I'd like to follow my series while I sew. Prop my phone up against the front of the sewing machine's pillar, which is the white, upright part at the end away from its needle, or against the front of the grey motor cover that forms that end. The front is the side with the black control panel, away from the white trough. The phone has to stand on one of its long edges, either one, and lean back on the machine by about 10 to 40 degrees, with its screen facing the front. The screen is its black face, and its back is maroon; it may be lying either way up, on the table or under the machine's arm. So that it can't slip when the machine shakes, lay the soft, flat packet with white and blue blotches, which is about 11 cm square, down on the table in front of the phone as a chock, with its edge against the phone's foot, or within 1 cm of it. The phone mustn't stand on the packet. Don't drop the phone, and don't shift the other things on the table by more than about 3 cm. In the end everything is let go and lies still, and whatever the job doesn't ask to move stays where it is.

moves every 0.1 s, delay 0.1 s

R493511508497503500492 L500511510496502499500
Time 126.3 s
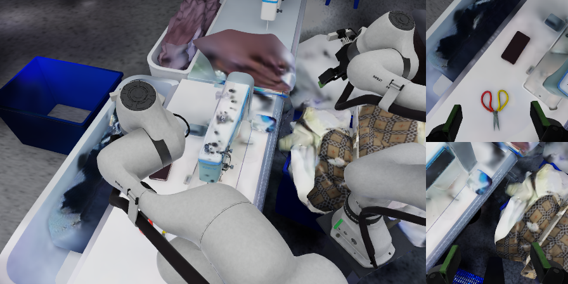C548 R598687486481589542591500541086e644638345 L443685416480588544591499542086e521639289

R486521515495505499492 L500522521492504497500
R479530523493508499495 L500531531489506496500
R480526522494507499500 L499526531490505497500
R478528524493508499493 L498525536490506497500
R476527526492508500493 L496526538489506497500
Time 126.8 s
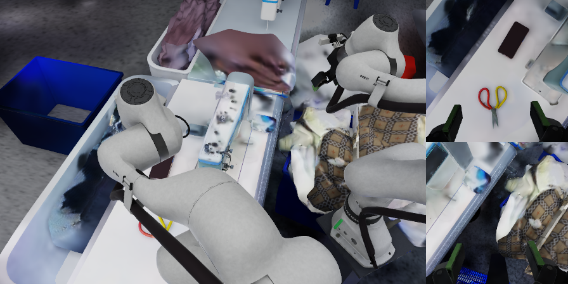C548 R594696490486592537594501535077e640631353 L445695421486592536592500538086e515632296

R473527530492509500493 L496529541489507497500
R478520526494508500500 L496522535491506498500
R477522527493508500492 L496525536491506498500
R476524529493509500493 L496527537491507498500
R474527531492510500494 L496531539491508497500
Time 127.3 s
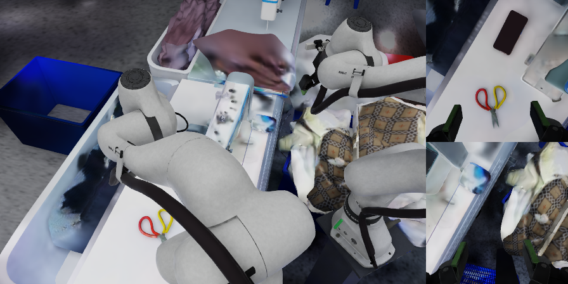C548 R587706497490595530597502526062e633621368 L445705431491596525595501532086e506621311

R478521527494508500500 L497524534493506498500
R478524528493508500492 L497527535493507498500
R478526529493509500492 L497529536493507498500
R477530531493510500495 L498533538493508498500
R481523527495508500500 L498526533495507498500
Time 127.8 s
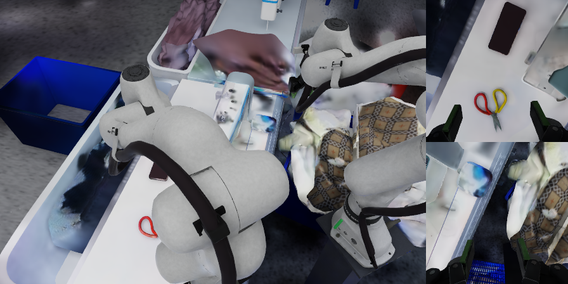C548 R580717504494597522599503517055e626615385 L445717439495599515597501524086e498615327

R481526527495508500493 L498529534495507498500
R481528528495508500493 L498532534496508498500
R480532529494509500493 L499536536496509498500
R484525525496507500500 L499529531497507498500
R483528526496507500500 L499531532497507498500
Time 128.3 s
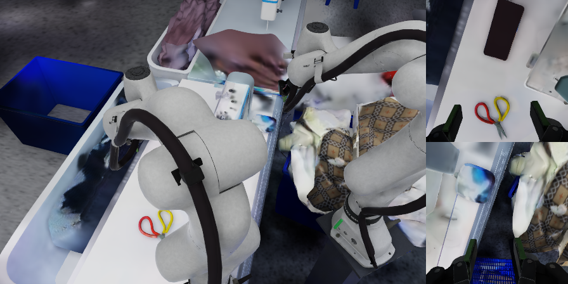C548 R574729511496599515600503509048e619614402 L445729447497600508599502515086e491614343

R483530526496507499500 L499533533497508499500
R481534527495507499500 L500538535497509499500
R485527524497506499500 L501530530498507499500
R486530525497505499495 L500533530499507498500
R487533525497506499495 L499535530499508499500
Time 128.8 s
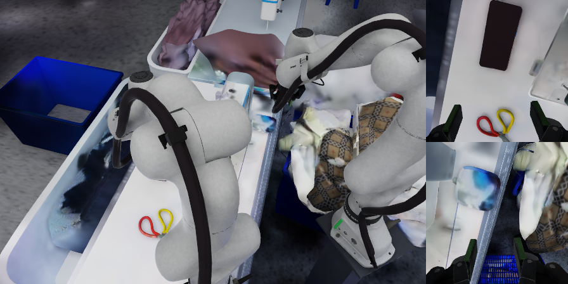C548 R569740516497600509600503502046e613616418 L445741454498600503600502507086e486615358

R485537526497506499500 L499540532499509499500
R488529523498505499500 L500532527500507499500
R487532523498504499500 L501535528500508499500
R486534523498504499500 L501537529500509499500
R485536523498505498500 L501539530500509499500
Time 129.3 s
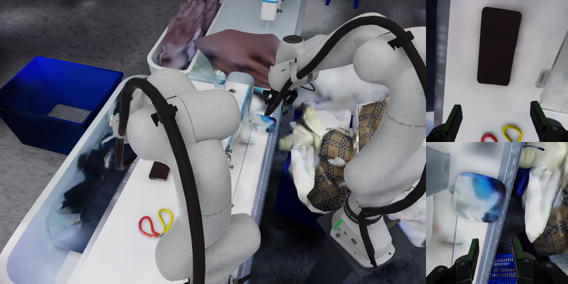C548 R565753521498600504600502497043e608621431 L445754460499600501600502497086e482620371

R487530520499504499500 L501533527500507499500
R487528519499504499500 L500530526500506499500
R488524517500503499500 L500526524501506499500
R489520516 L500522523501506499500
R490517515500502499500 L500520521501505499500
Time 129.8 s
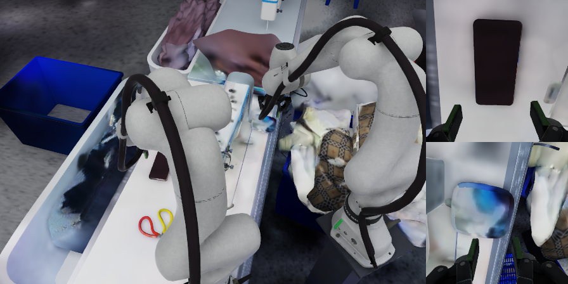C548 R562764525499600501600501493043e604627441 L445765466499600499599501489086e479625382

R492514514 L501517519501504499500
R493511513 L501514517501504499500
R494509512501502499500 L501511516502503499500
R494508511 L500510515502503499500
R495508511501502499500 L500510514502503499500
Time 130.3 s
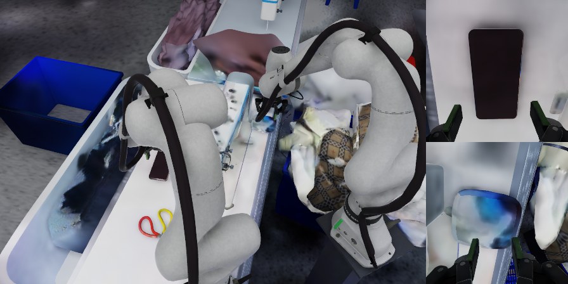C548 R560769527499600499600501492043e602630446 L445770469499600499599501485086e477628387

R495508511 L501510514502503499500
R496506510 L501508513
R497503509 L501505512
R498500508 L501502511
R498499508 L500501510
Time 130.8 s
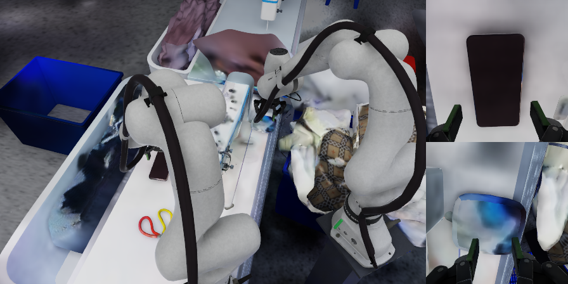C548 R559772528499600498600501492043e601632448 L445773470499600499599501483086e477630389

R499498508 L501500509
R499499506 L501501507
R500500504 L500501505
R500500502 L499501502
hold
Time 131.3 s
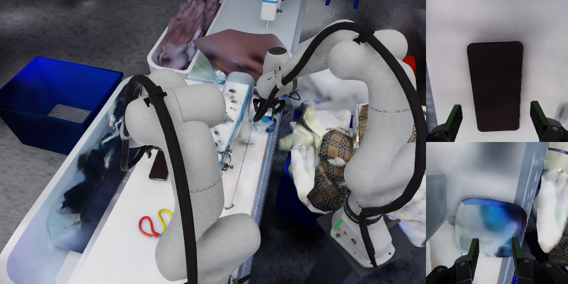C548 R559771530500600500600500491043e601633448 L445773472500600500598500483086e476631389

hold
hold
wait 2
R500508499 L502507499
R499515499 L502514499
R499518499 L502517498
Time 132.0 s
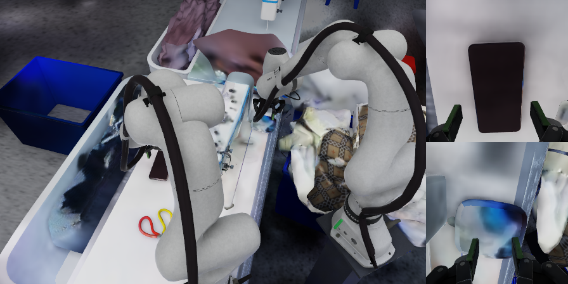C548 R559772530500600500600500491043e600633449 L445774472500600501598500482086e476631390

R499518499 L502518498
R499514500 L501517498
R499510501 L501514499
R499506501 L501509500
R499505501 L500508500
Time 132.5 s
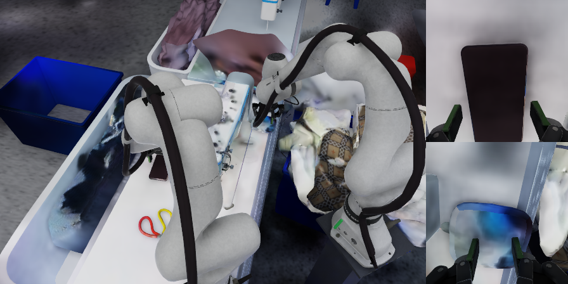C548 R559778529500600500600500491043e599636451 L446780472500600500598500482086e475634393

R500506501 L500508501
R500507501 L500509501
R500507501 L500509501
R500506501 L500507501
R500505501 L500504501
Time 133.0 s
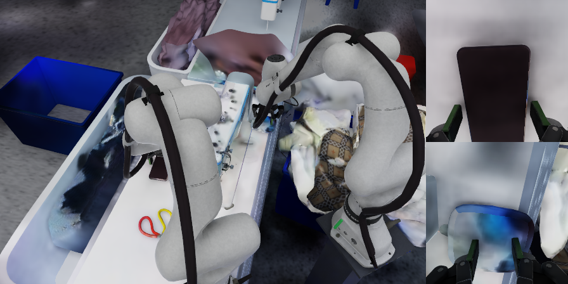C548 R559779530500600500600500491043e599636452 L446783472500600500598500482086e474635394

R500504500 L500502501
R500504500
R500504500
R500504500
R500504500
R500504500
R505505505 L500500500499500500460
R509506509 L500500500499500500460
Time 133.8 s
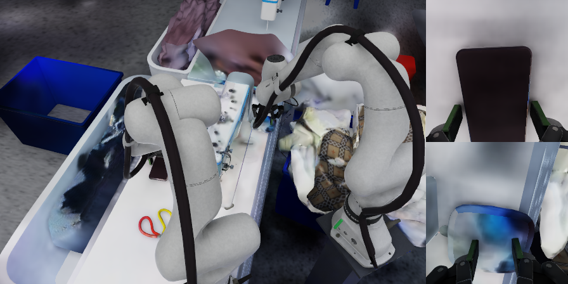C548 R558779530500600500600500491043e599637452 L446783472500600500598500482084e474636395

R514506514 L500500500499500500460
R517506517 L500500499499500500460
R519506518 L500500499499500500460
R521505518 L500500499499500500460
R520504516
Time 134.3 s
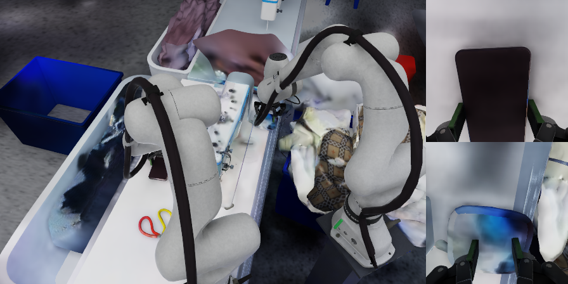C548 R563780536500600502599500488043e599638454 L446783472500600501598500482077e474636395

R519504514498498500500
R516503511497498500500
R512503505497497500500
R511503503496497500500
R511503502496497500500
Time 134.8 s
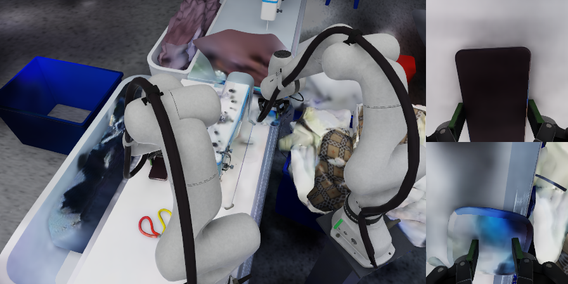C548 R567780541500600503599500487043e601640456 L446783472500600500598500482077e474636395

R512503503496497500500
R513503504496497500500
R513503504496497500500
R511503501497497500500
R509503499497497500500
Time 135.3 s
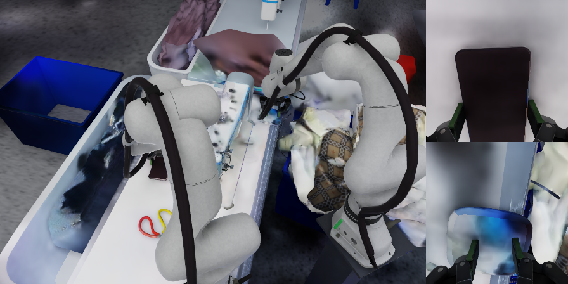C548 R569780544501600503599500488043e602641457 L446783472500600500598500482077e474636395

R507503497496497500500
R506503496496497500500
R506503496496497500500
R506503496497497501500
R506503496497497501500
R506503496497497501500
R506503496497497501500
R506503496497497501500 L500485499
R506503496497497501500 L500470499
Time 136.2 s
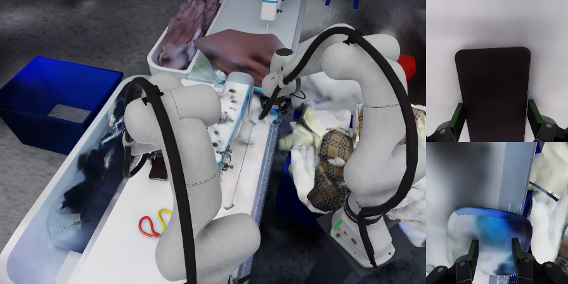C548 R569780544501600503599500488043e602641457 L446783472500600500598499482077e475635394

R506503496497497501500 L500461499
R506490496497497501500 L501441500
R506478495497497501500 L502427500502500500490
R504464488496497503500 L505415499502499499490
R502451480496497505500 L508410497
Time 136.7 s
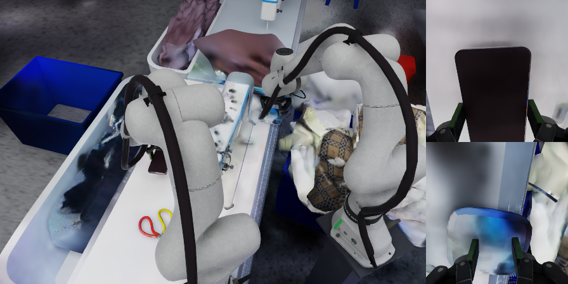C548 R570779544501600503599500488043e603639456 L446768472502600497598498482077e477629387

R497440468496497508500 L511409496502499498490
R493435455496497510500 L513410497503500497490
R493434444495497511500 L516414497503500496490
R497449451496497509500 L514438499503499496490
R498450449496497509500 L516441499503499495490
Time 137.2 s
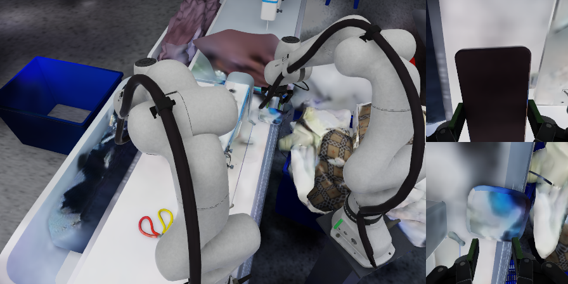C548 R566761538492600502599508488043e606630446 L449739471503600497598496483077e482620373

R498450447496496510500 L521443500502499493490
R495445444496496511500 L527438500502499491490
R495440441497496512500 L534437501503500490490
R495437440497496512500 L540438500503500488490
R496441442498496511500 L543448499503500487490
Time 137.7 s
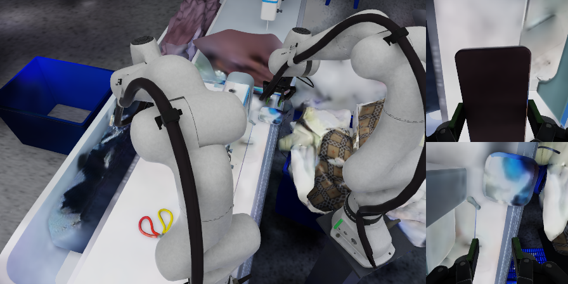C548 R561744525480598499597519489043e611621431 L458720469512599495598487485077e486617365

R498446445498496510500 L543457499503500487490
R499455451498497509500 L538466500503500488490
R499458452498497509500 L541472500502500487490
R497459453499497509500 L545474499502499486490
R496462456499496509500 L543476500502499487490
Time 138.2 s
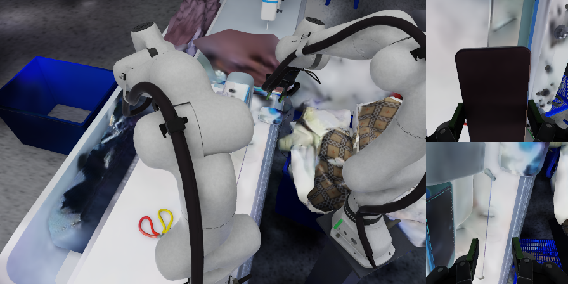C548 R559728513471596498595528489043e614615413 L472710467527596493595473486077e488615360

R495461456499496509500 L546479499503499486490
R495461455499496509500 L548481499502499485490
R494461455499496509500 L551482497502498484490
R494461455500496510500 L552485496502498484490
R494461456500496510500 L553487495502498484490
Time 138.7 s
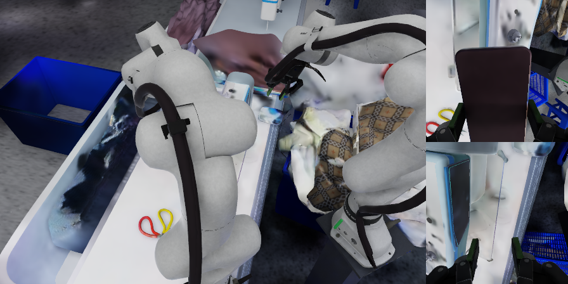C548 R556715503464593497593536489043e617613399 L489706465543590491589456488077e489615359

R495462456500497510500 L553488494502497484490
R497471464500497508500 L540489495503497488490
R496472464500497508500 L539489494503497488490
R495471462499497509500 L542488494503497487490
R494467460499497509500 L548487493502497485490
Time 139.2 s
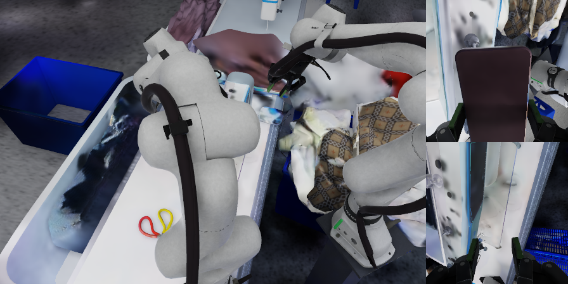C548 R553704494457590496590542490043e621614387 L505705463557581490581442490077e490615358

R495473466499497508500 L538488495503498488490
R495472465499497508500 L538489495503498488490
R494471463499498509500 L540488495503497487490
R493468460499498509500 L546488494503497485490
R495474465499498508500 L536489495503497488490
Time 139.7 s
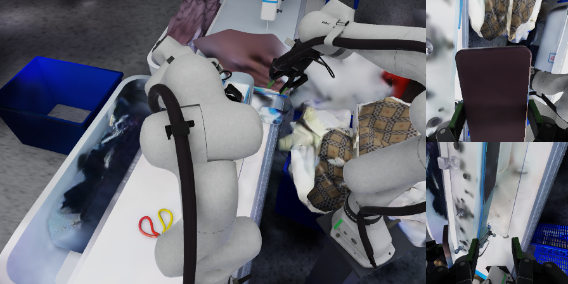C548 R551694487451587495587548491043e624616379 L521703461569571489571430494077e491615358

R494472464499499508500 L537489494503497488490
R494471463498499509500 L540489495504497487490
R492468460498499509500 L545488494504497485490
R494475466498499508500 L535490495504497488490
R490492473499499506500 L520491497504497492490
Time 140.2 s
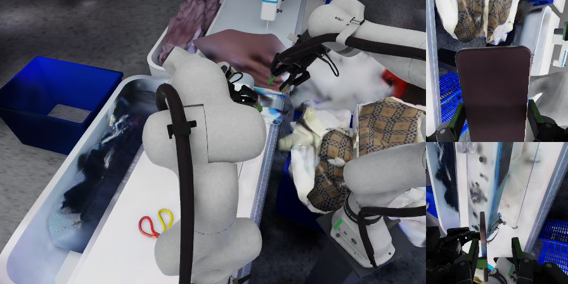C548 R549684479445584495584554492043e627618372 L536702459579560488560420496077e493615357

R486510479499499504500 L507492500505497496490
R482521484498499503500 L501491502505497497490
R481524489499500503500 L500491502505497498490
R481522492 L500491502505497498490
R486515493 L499493502504497498490
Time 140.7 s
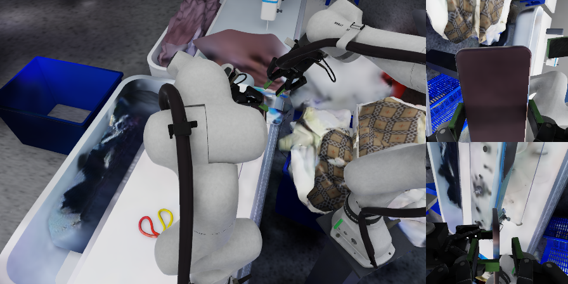C548 R545689476444583493583555491043e628619371 L538701458581558489558418496077e493615356

R488512494501499503500 L498497502503498499490
R489509494501499503500 L498500502
R489509494501499503500 L500502502
R489509494501498503500 L501503503
R489509494501498503500 L502502502
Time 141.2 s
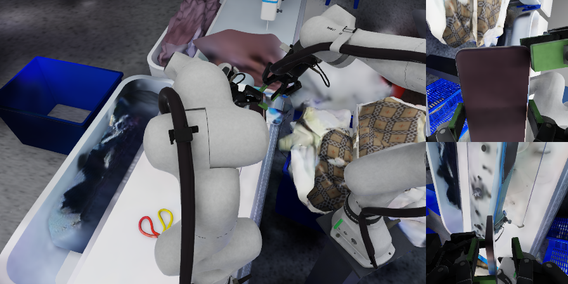C548 R542693476444583493583555490043e628618373 L538700458582557492557418494077e493614354

R490510494502498503500 L501501502
R491509494502498503500
R493506494502498503500
R494504494502498503500
R495502494502498503500
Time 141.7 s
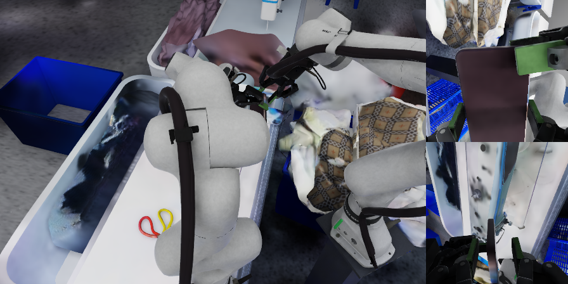C548 R540695476444583493583555489043e627617374 L538700458582557492557418494077e493614354

R495501493502498503500
R496501493502498503500
R496501493502498503500
R498501494502498502500
R500500496
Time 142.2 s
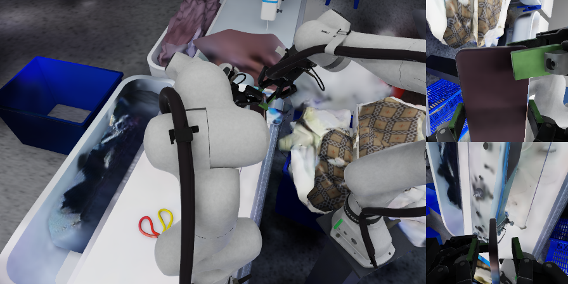C548 R539696475443582493582557491043e627617374 L538700458582557492557418494077e493614354

R502499498
R503498499
R503499500
R502500501
hold
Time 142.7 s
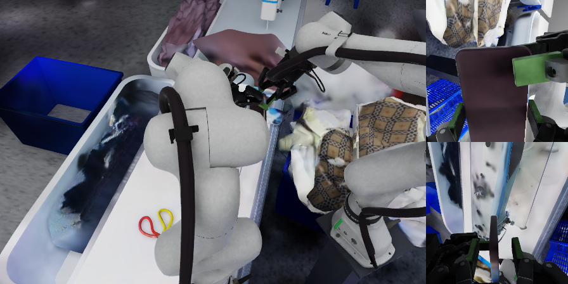C548 R539695475442581494582557492043e627618373 L538700458582557492557418494077e493614354

hold
hold
hold
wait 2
R500500500499500500460
R500500500499500500460
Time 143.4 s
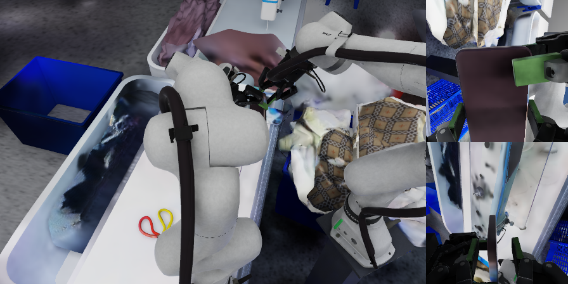C548 R539695475442582494582557492039e627618372 L538700459582557492557418494077e493614355

R500500500499500500461
R499500500499500500471
R499500500499500500480
R501501500500500500488
R501501500500500500488
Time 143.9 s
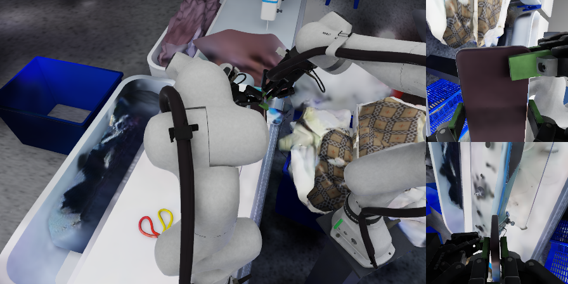C548 R539695475442581494581558492012e627618372 L538700459582557491557418494077e493614355

R501501500500500500488
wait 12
L499499499500500500514
L499499499500500500509
L499499499500500500509
hold
R498494502 L502505497
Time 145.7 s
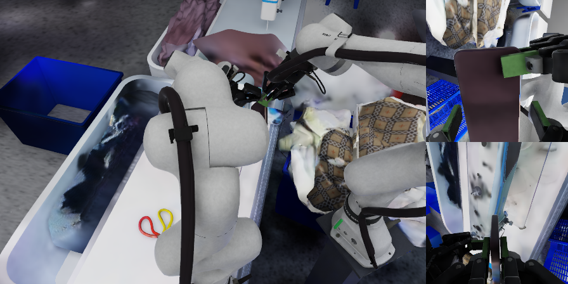C548 R540698474442581493582557491012e627618372 L537698459582557493557418494086e493614354

R496492502 L503509497
R496491502 L503509497
R496492502 L503509498
R497493501 L503508499
R498496500 L502506500
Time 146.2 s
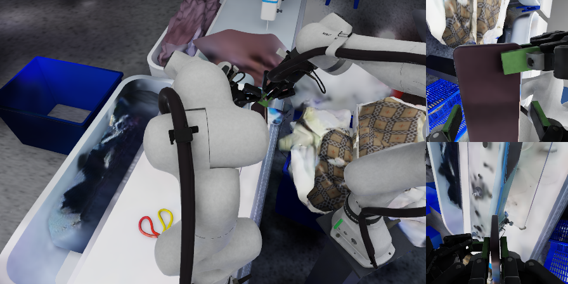C548 R539696475442581494581558492012e627618373 L538699458582557491556418495086e493614354

R499498499 L500504501
R502502498 L487494503
R506505498 L474485504502499502500
R509508497 L463477504
R513512502499500498490 L455470502501498502500
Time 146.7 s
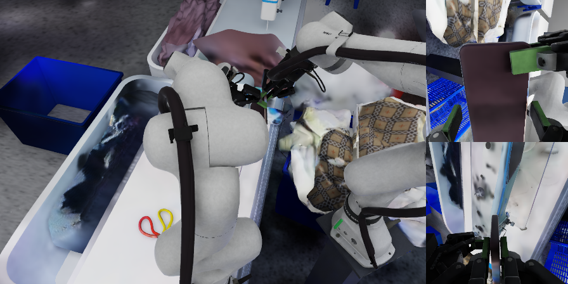C548 R539695475442581494581558492012e627618373 L534699459581558492557418495086e493614354

R517516507499500496490 L453467499500498503500
R519518512499500495490 L454468497500497504500
R520522523498501492490 L456470496499496505500
R520525534498501489490 L457471494499496506500
R519526543497502488490 L457472493498495507500
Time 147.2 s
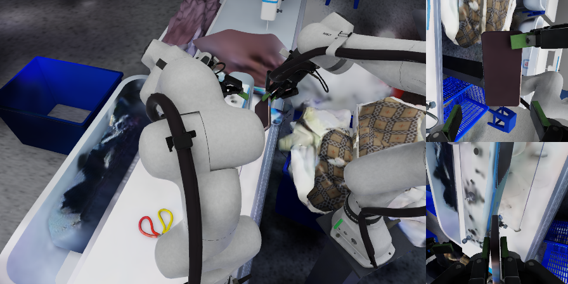C548 R545700479447584494584553491012e625617376 L518690460579562496562421496086e492614351

R512520537497502490490 L468477493498496505500
R510521538496502490490 L468478493498496505500
R511522540496503488490 L466478493498496506500
R513523544496503487490 L460476493498495507500
R510519537496503489490 L467478493499496505500
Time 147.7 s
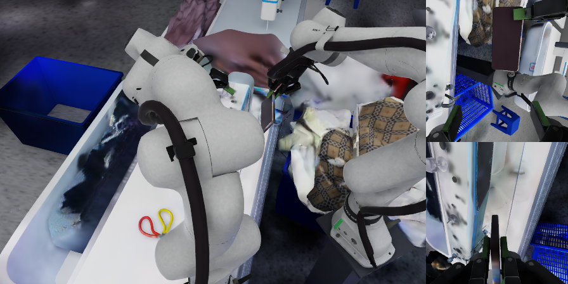C548 R551706492458590494590542489012e621614388 L505684459574568499568426501086e491614348

R509521539496503489490 L466477493499495505500
R510522540496503488490 L464477492498495506500
R512524544496503487490 L460476491498495507500
R509520536496503489490 L467479492498496505500
R509521538496503489490 L479484494499497503500
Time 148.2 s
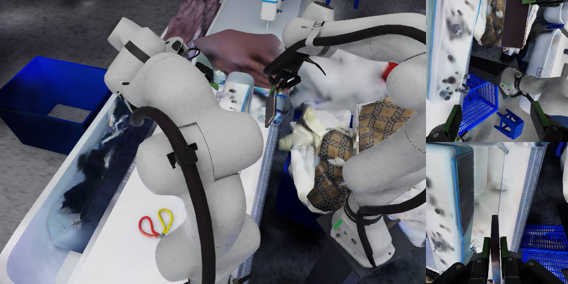C548 R556713505469595493594529485012e616614403 L492678458568573503573431505086e491613346

R511522539496503488490 L490489495
R513523542495503487490 L496492496
R510520534495502490490 L497493496
R511521535495502489490 L497493496
R513522536494503488490 L497493496
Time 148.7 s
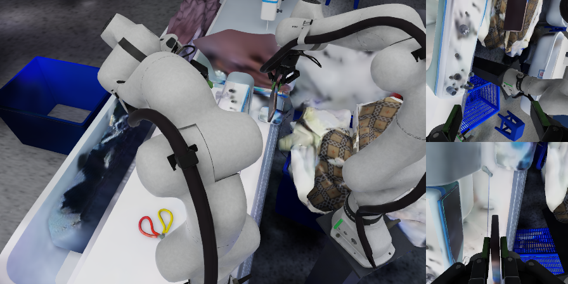C548 R560719519481598492597517483012e613616418 L490677458568573504573432506086e491613346

R515523539494503487490 L497494496
R512519532494503489490 L497495497
R513521534494503489490 L498497498
R514521536494503488490 L499499499
R516523540494503487490
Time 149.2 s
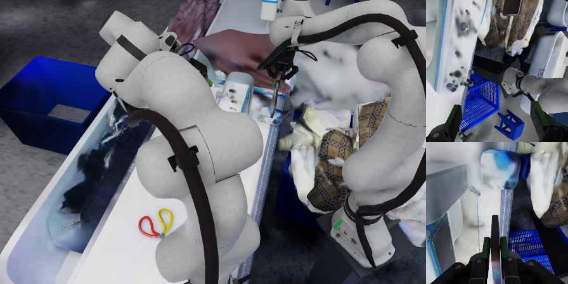C548 R565725531493599490598504479012e611621432 L490675457567574504573432507086e491613345

R513520532495502489490
R511523534495502488490
R510525535495503487490
R509526537495503486490
R505530539495503486490
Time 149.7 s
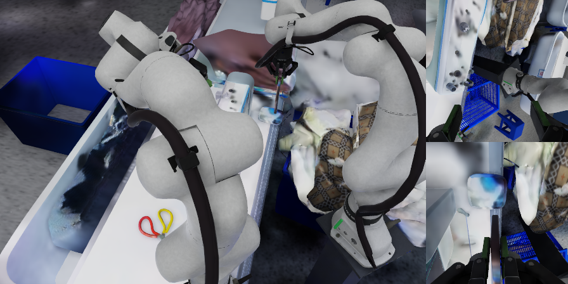C548 R570732544506599487597492477012e608630446 L490675457567574504573432507086e491613345

R502534540495503486490
R499532534495502488490
R493535531495502489490
R488537529496502489490
R489532524497502490490
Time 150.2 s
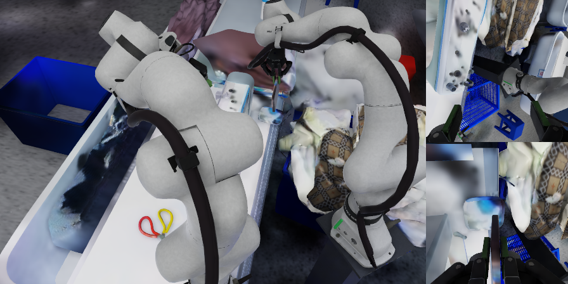C548 R569742556516597483595480475012e601644459 L490675457567574504573432507086e491613345

R483534520497502491490
R479535517497501492490
R478533514497501493490
R479531510498501494490
R482528507498501495490
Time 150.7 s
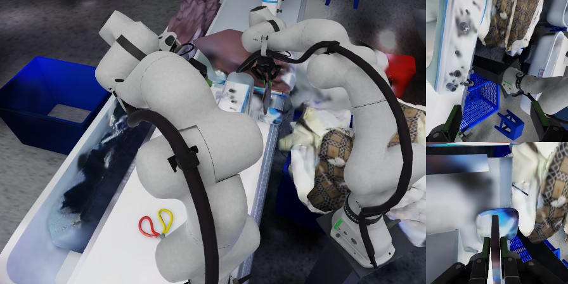C548 R560753562521596482593475475012e594659467 L490675457567574504573432507086e491613345

R485523505498501495490
R489518503498501496490
R492515502499501496490
R495514501499501496490
R497512499499500496490
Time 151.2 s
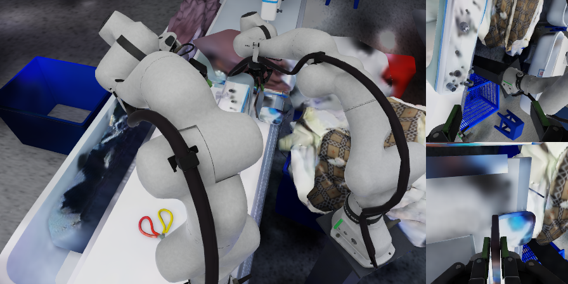C548 R554758564521596482593474474012e590669470 L490675457568574504573432507086e491613345

R497512498498500496490
R497512497498500496490
R497512497498501496490
R499511497498501496490
R502509497498501496490
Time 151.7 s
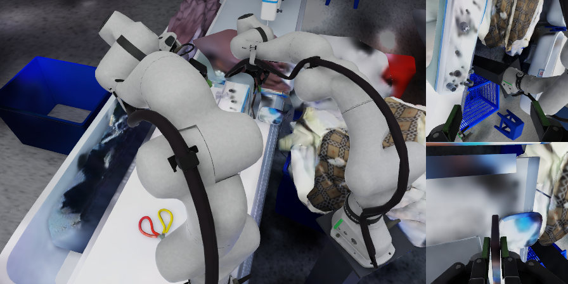C548 R551760564522596482593474474012e589673471 L490676457568574504573432507086e491613345

R504508497498500496490
R505506497498500496490
R505506496498500496490
R504505497499500497490
R502504498
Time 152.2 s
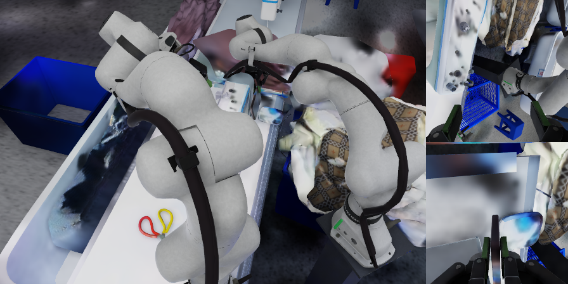C548 R552762564524595480592472475012e588676471 L490676457568574504573432507086e491613345

R502502499
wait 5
R498503499500500502490
R497507498501500503490
R496511498501500504490
R496514497501500504490
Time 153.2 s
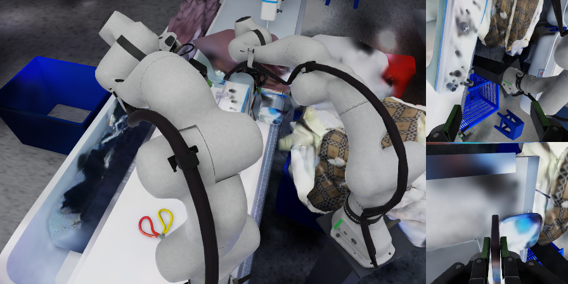C548 R552763564525595481592471474012e587677471 L490676457568574504573432507086e491613345

R497511496500500504490
R497510496500501503490
R498509497
R498507497
R498507498500500502490
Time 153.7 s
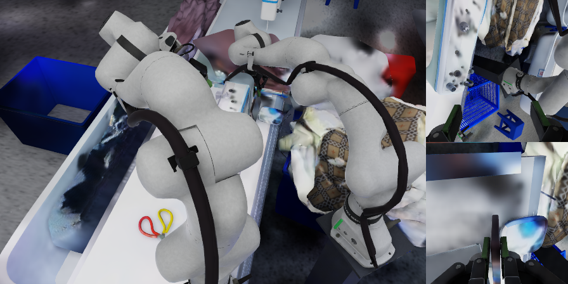C548 R551767563524595481592471474012e587677471 L490676457568574504573432507086e491613345

R499506498499500501490
R499506498499500500490
R500507498499500498490
R500506499
R499504500
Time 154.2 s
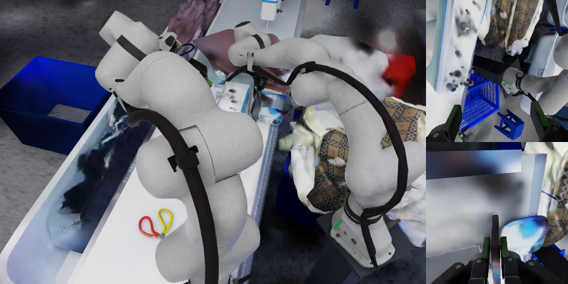C548 R552768562526595480592470475012e587677472 L490676457568574504573432507086e491613345

R498503501
R499503501
R499503501
R499503501
R499503501
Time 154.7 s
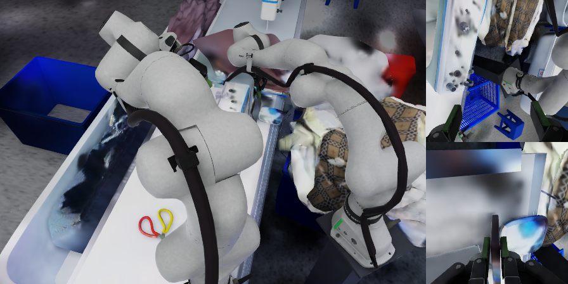C548 R552768562526594480592469475012e587679472 L490676457568574504573432507086e491613345

R499503501
R499503501
R499502501
R499502501
R499502501500500501526
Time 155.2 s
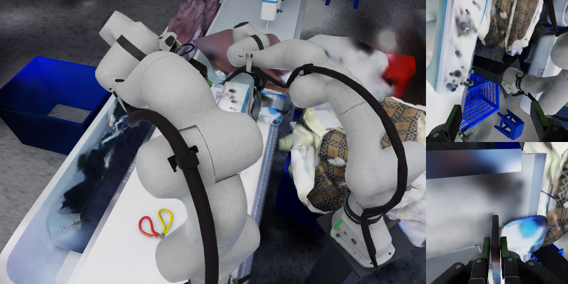C548 R552768562526594480592469475012e586679472 L490676457568574504573432507086e491613345

R500502501500500501526
R500502501500500501526
R499501501500500501517
R499499502501500501508
R499498501
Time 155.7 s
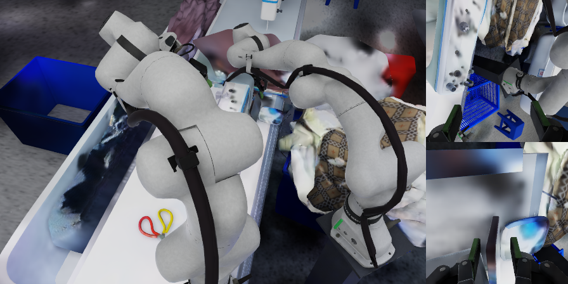C548 R552769563526594480592469475039e586680472 L490676457568574504573432507086e491613345

R500498500
R501498499
R501498498
R502498498
R502498498
R502498498
R500487503501499503500
R498476507502498505500
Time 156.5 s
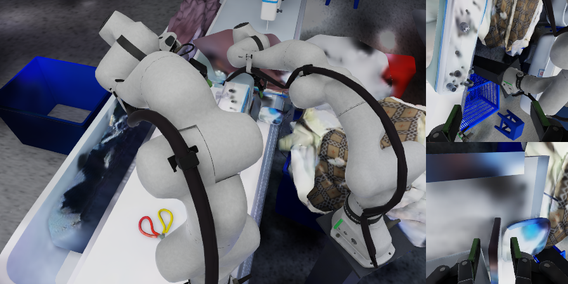C548 R551769564525595481592470474039e587678471 L490676457567574504573432507086e491613345

R505470506504497508500
R513468501504495510500
R526475489503494511500
R537481478502493512500
R537488471501493511500
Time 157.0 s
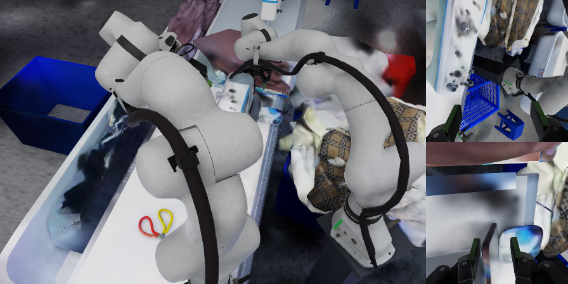C548 R557759570517598492595481474039e593664469 L490676457567574504573432507086e491613345

R538491461501493510500
R536493455502493510500
R526493460501494509500
R520490459501494508525
R513489461501494507525
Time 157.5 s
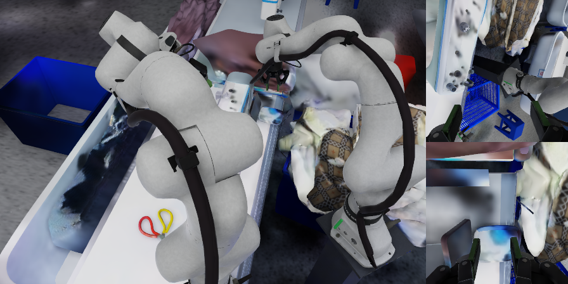C548 R570757561508600496597491478042e603644460 L490676457567574504573432507086e491613345

R509490465502495507522
R504492473501495505513
R503493477501496505526
R500493481500496505521
R499494484500496505518
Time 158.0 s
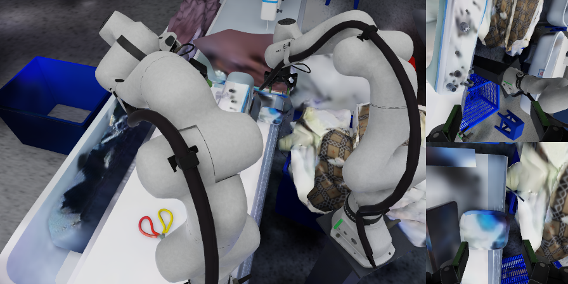C548 R574755551505600499598495479077e607634452 L490676457567574504573432507086e491613345

R499494486500496504509
R498494488500496504500
R497494489500496504500
R497494490501496504500
R497494492501496504500
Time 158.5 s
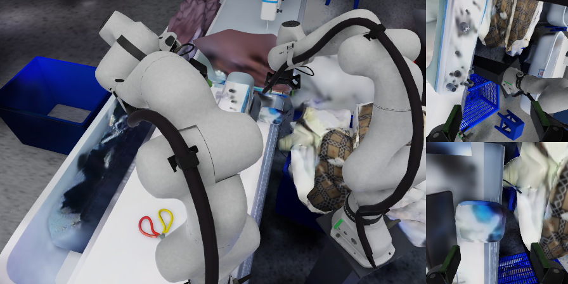C548 R575754546504600499598496480086e608631449 L490676457567574504573432507086e491613345

R496495494500497504500
R495495497500497504500
R495496500500497503500
R494497501500497503500
R494497502500497503500
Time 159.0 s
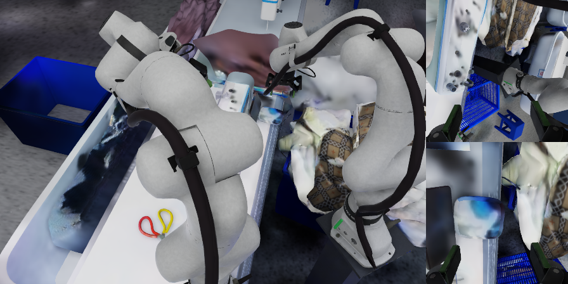C548 R576753545503600500598497480086e609630447 L490676457567574504573432507086e491613345

R494497502500497503500
R495497502500497502500
R497498502
R498498502
R499499502
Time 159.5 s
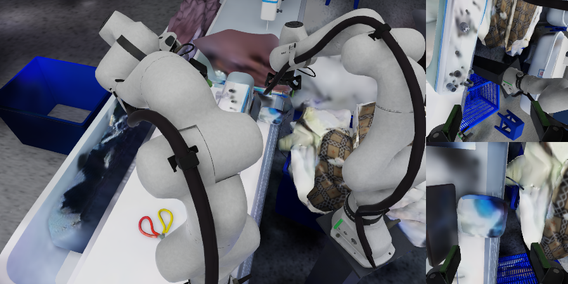C548 R574753545501600500599499483086e609629447 L490675457568574504573432507086e491613345

hold
hold
hold
hold
hold
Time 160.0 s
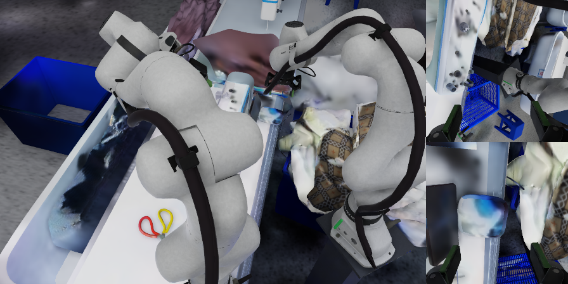C548 R574752545500600500599500484086e610629447 L490675457568574504573432507086e491613345

hold
hold
hold
hold
hold
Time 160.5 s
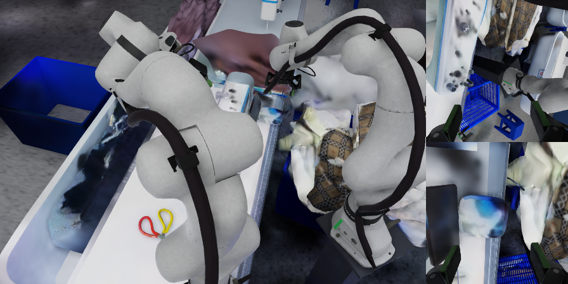C548 R574752545500600500599500484086e610629447 L490675457568574504573432507086e491613345

hold
hold
hold
hold
hold
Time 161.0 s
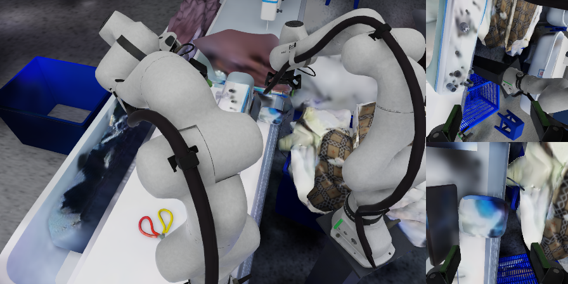C548 R574752545500600500599500484086e610629447 L490675457568574504573432507086e491613345

done
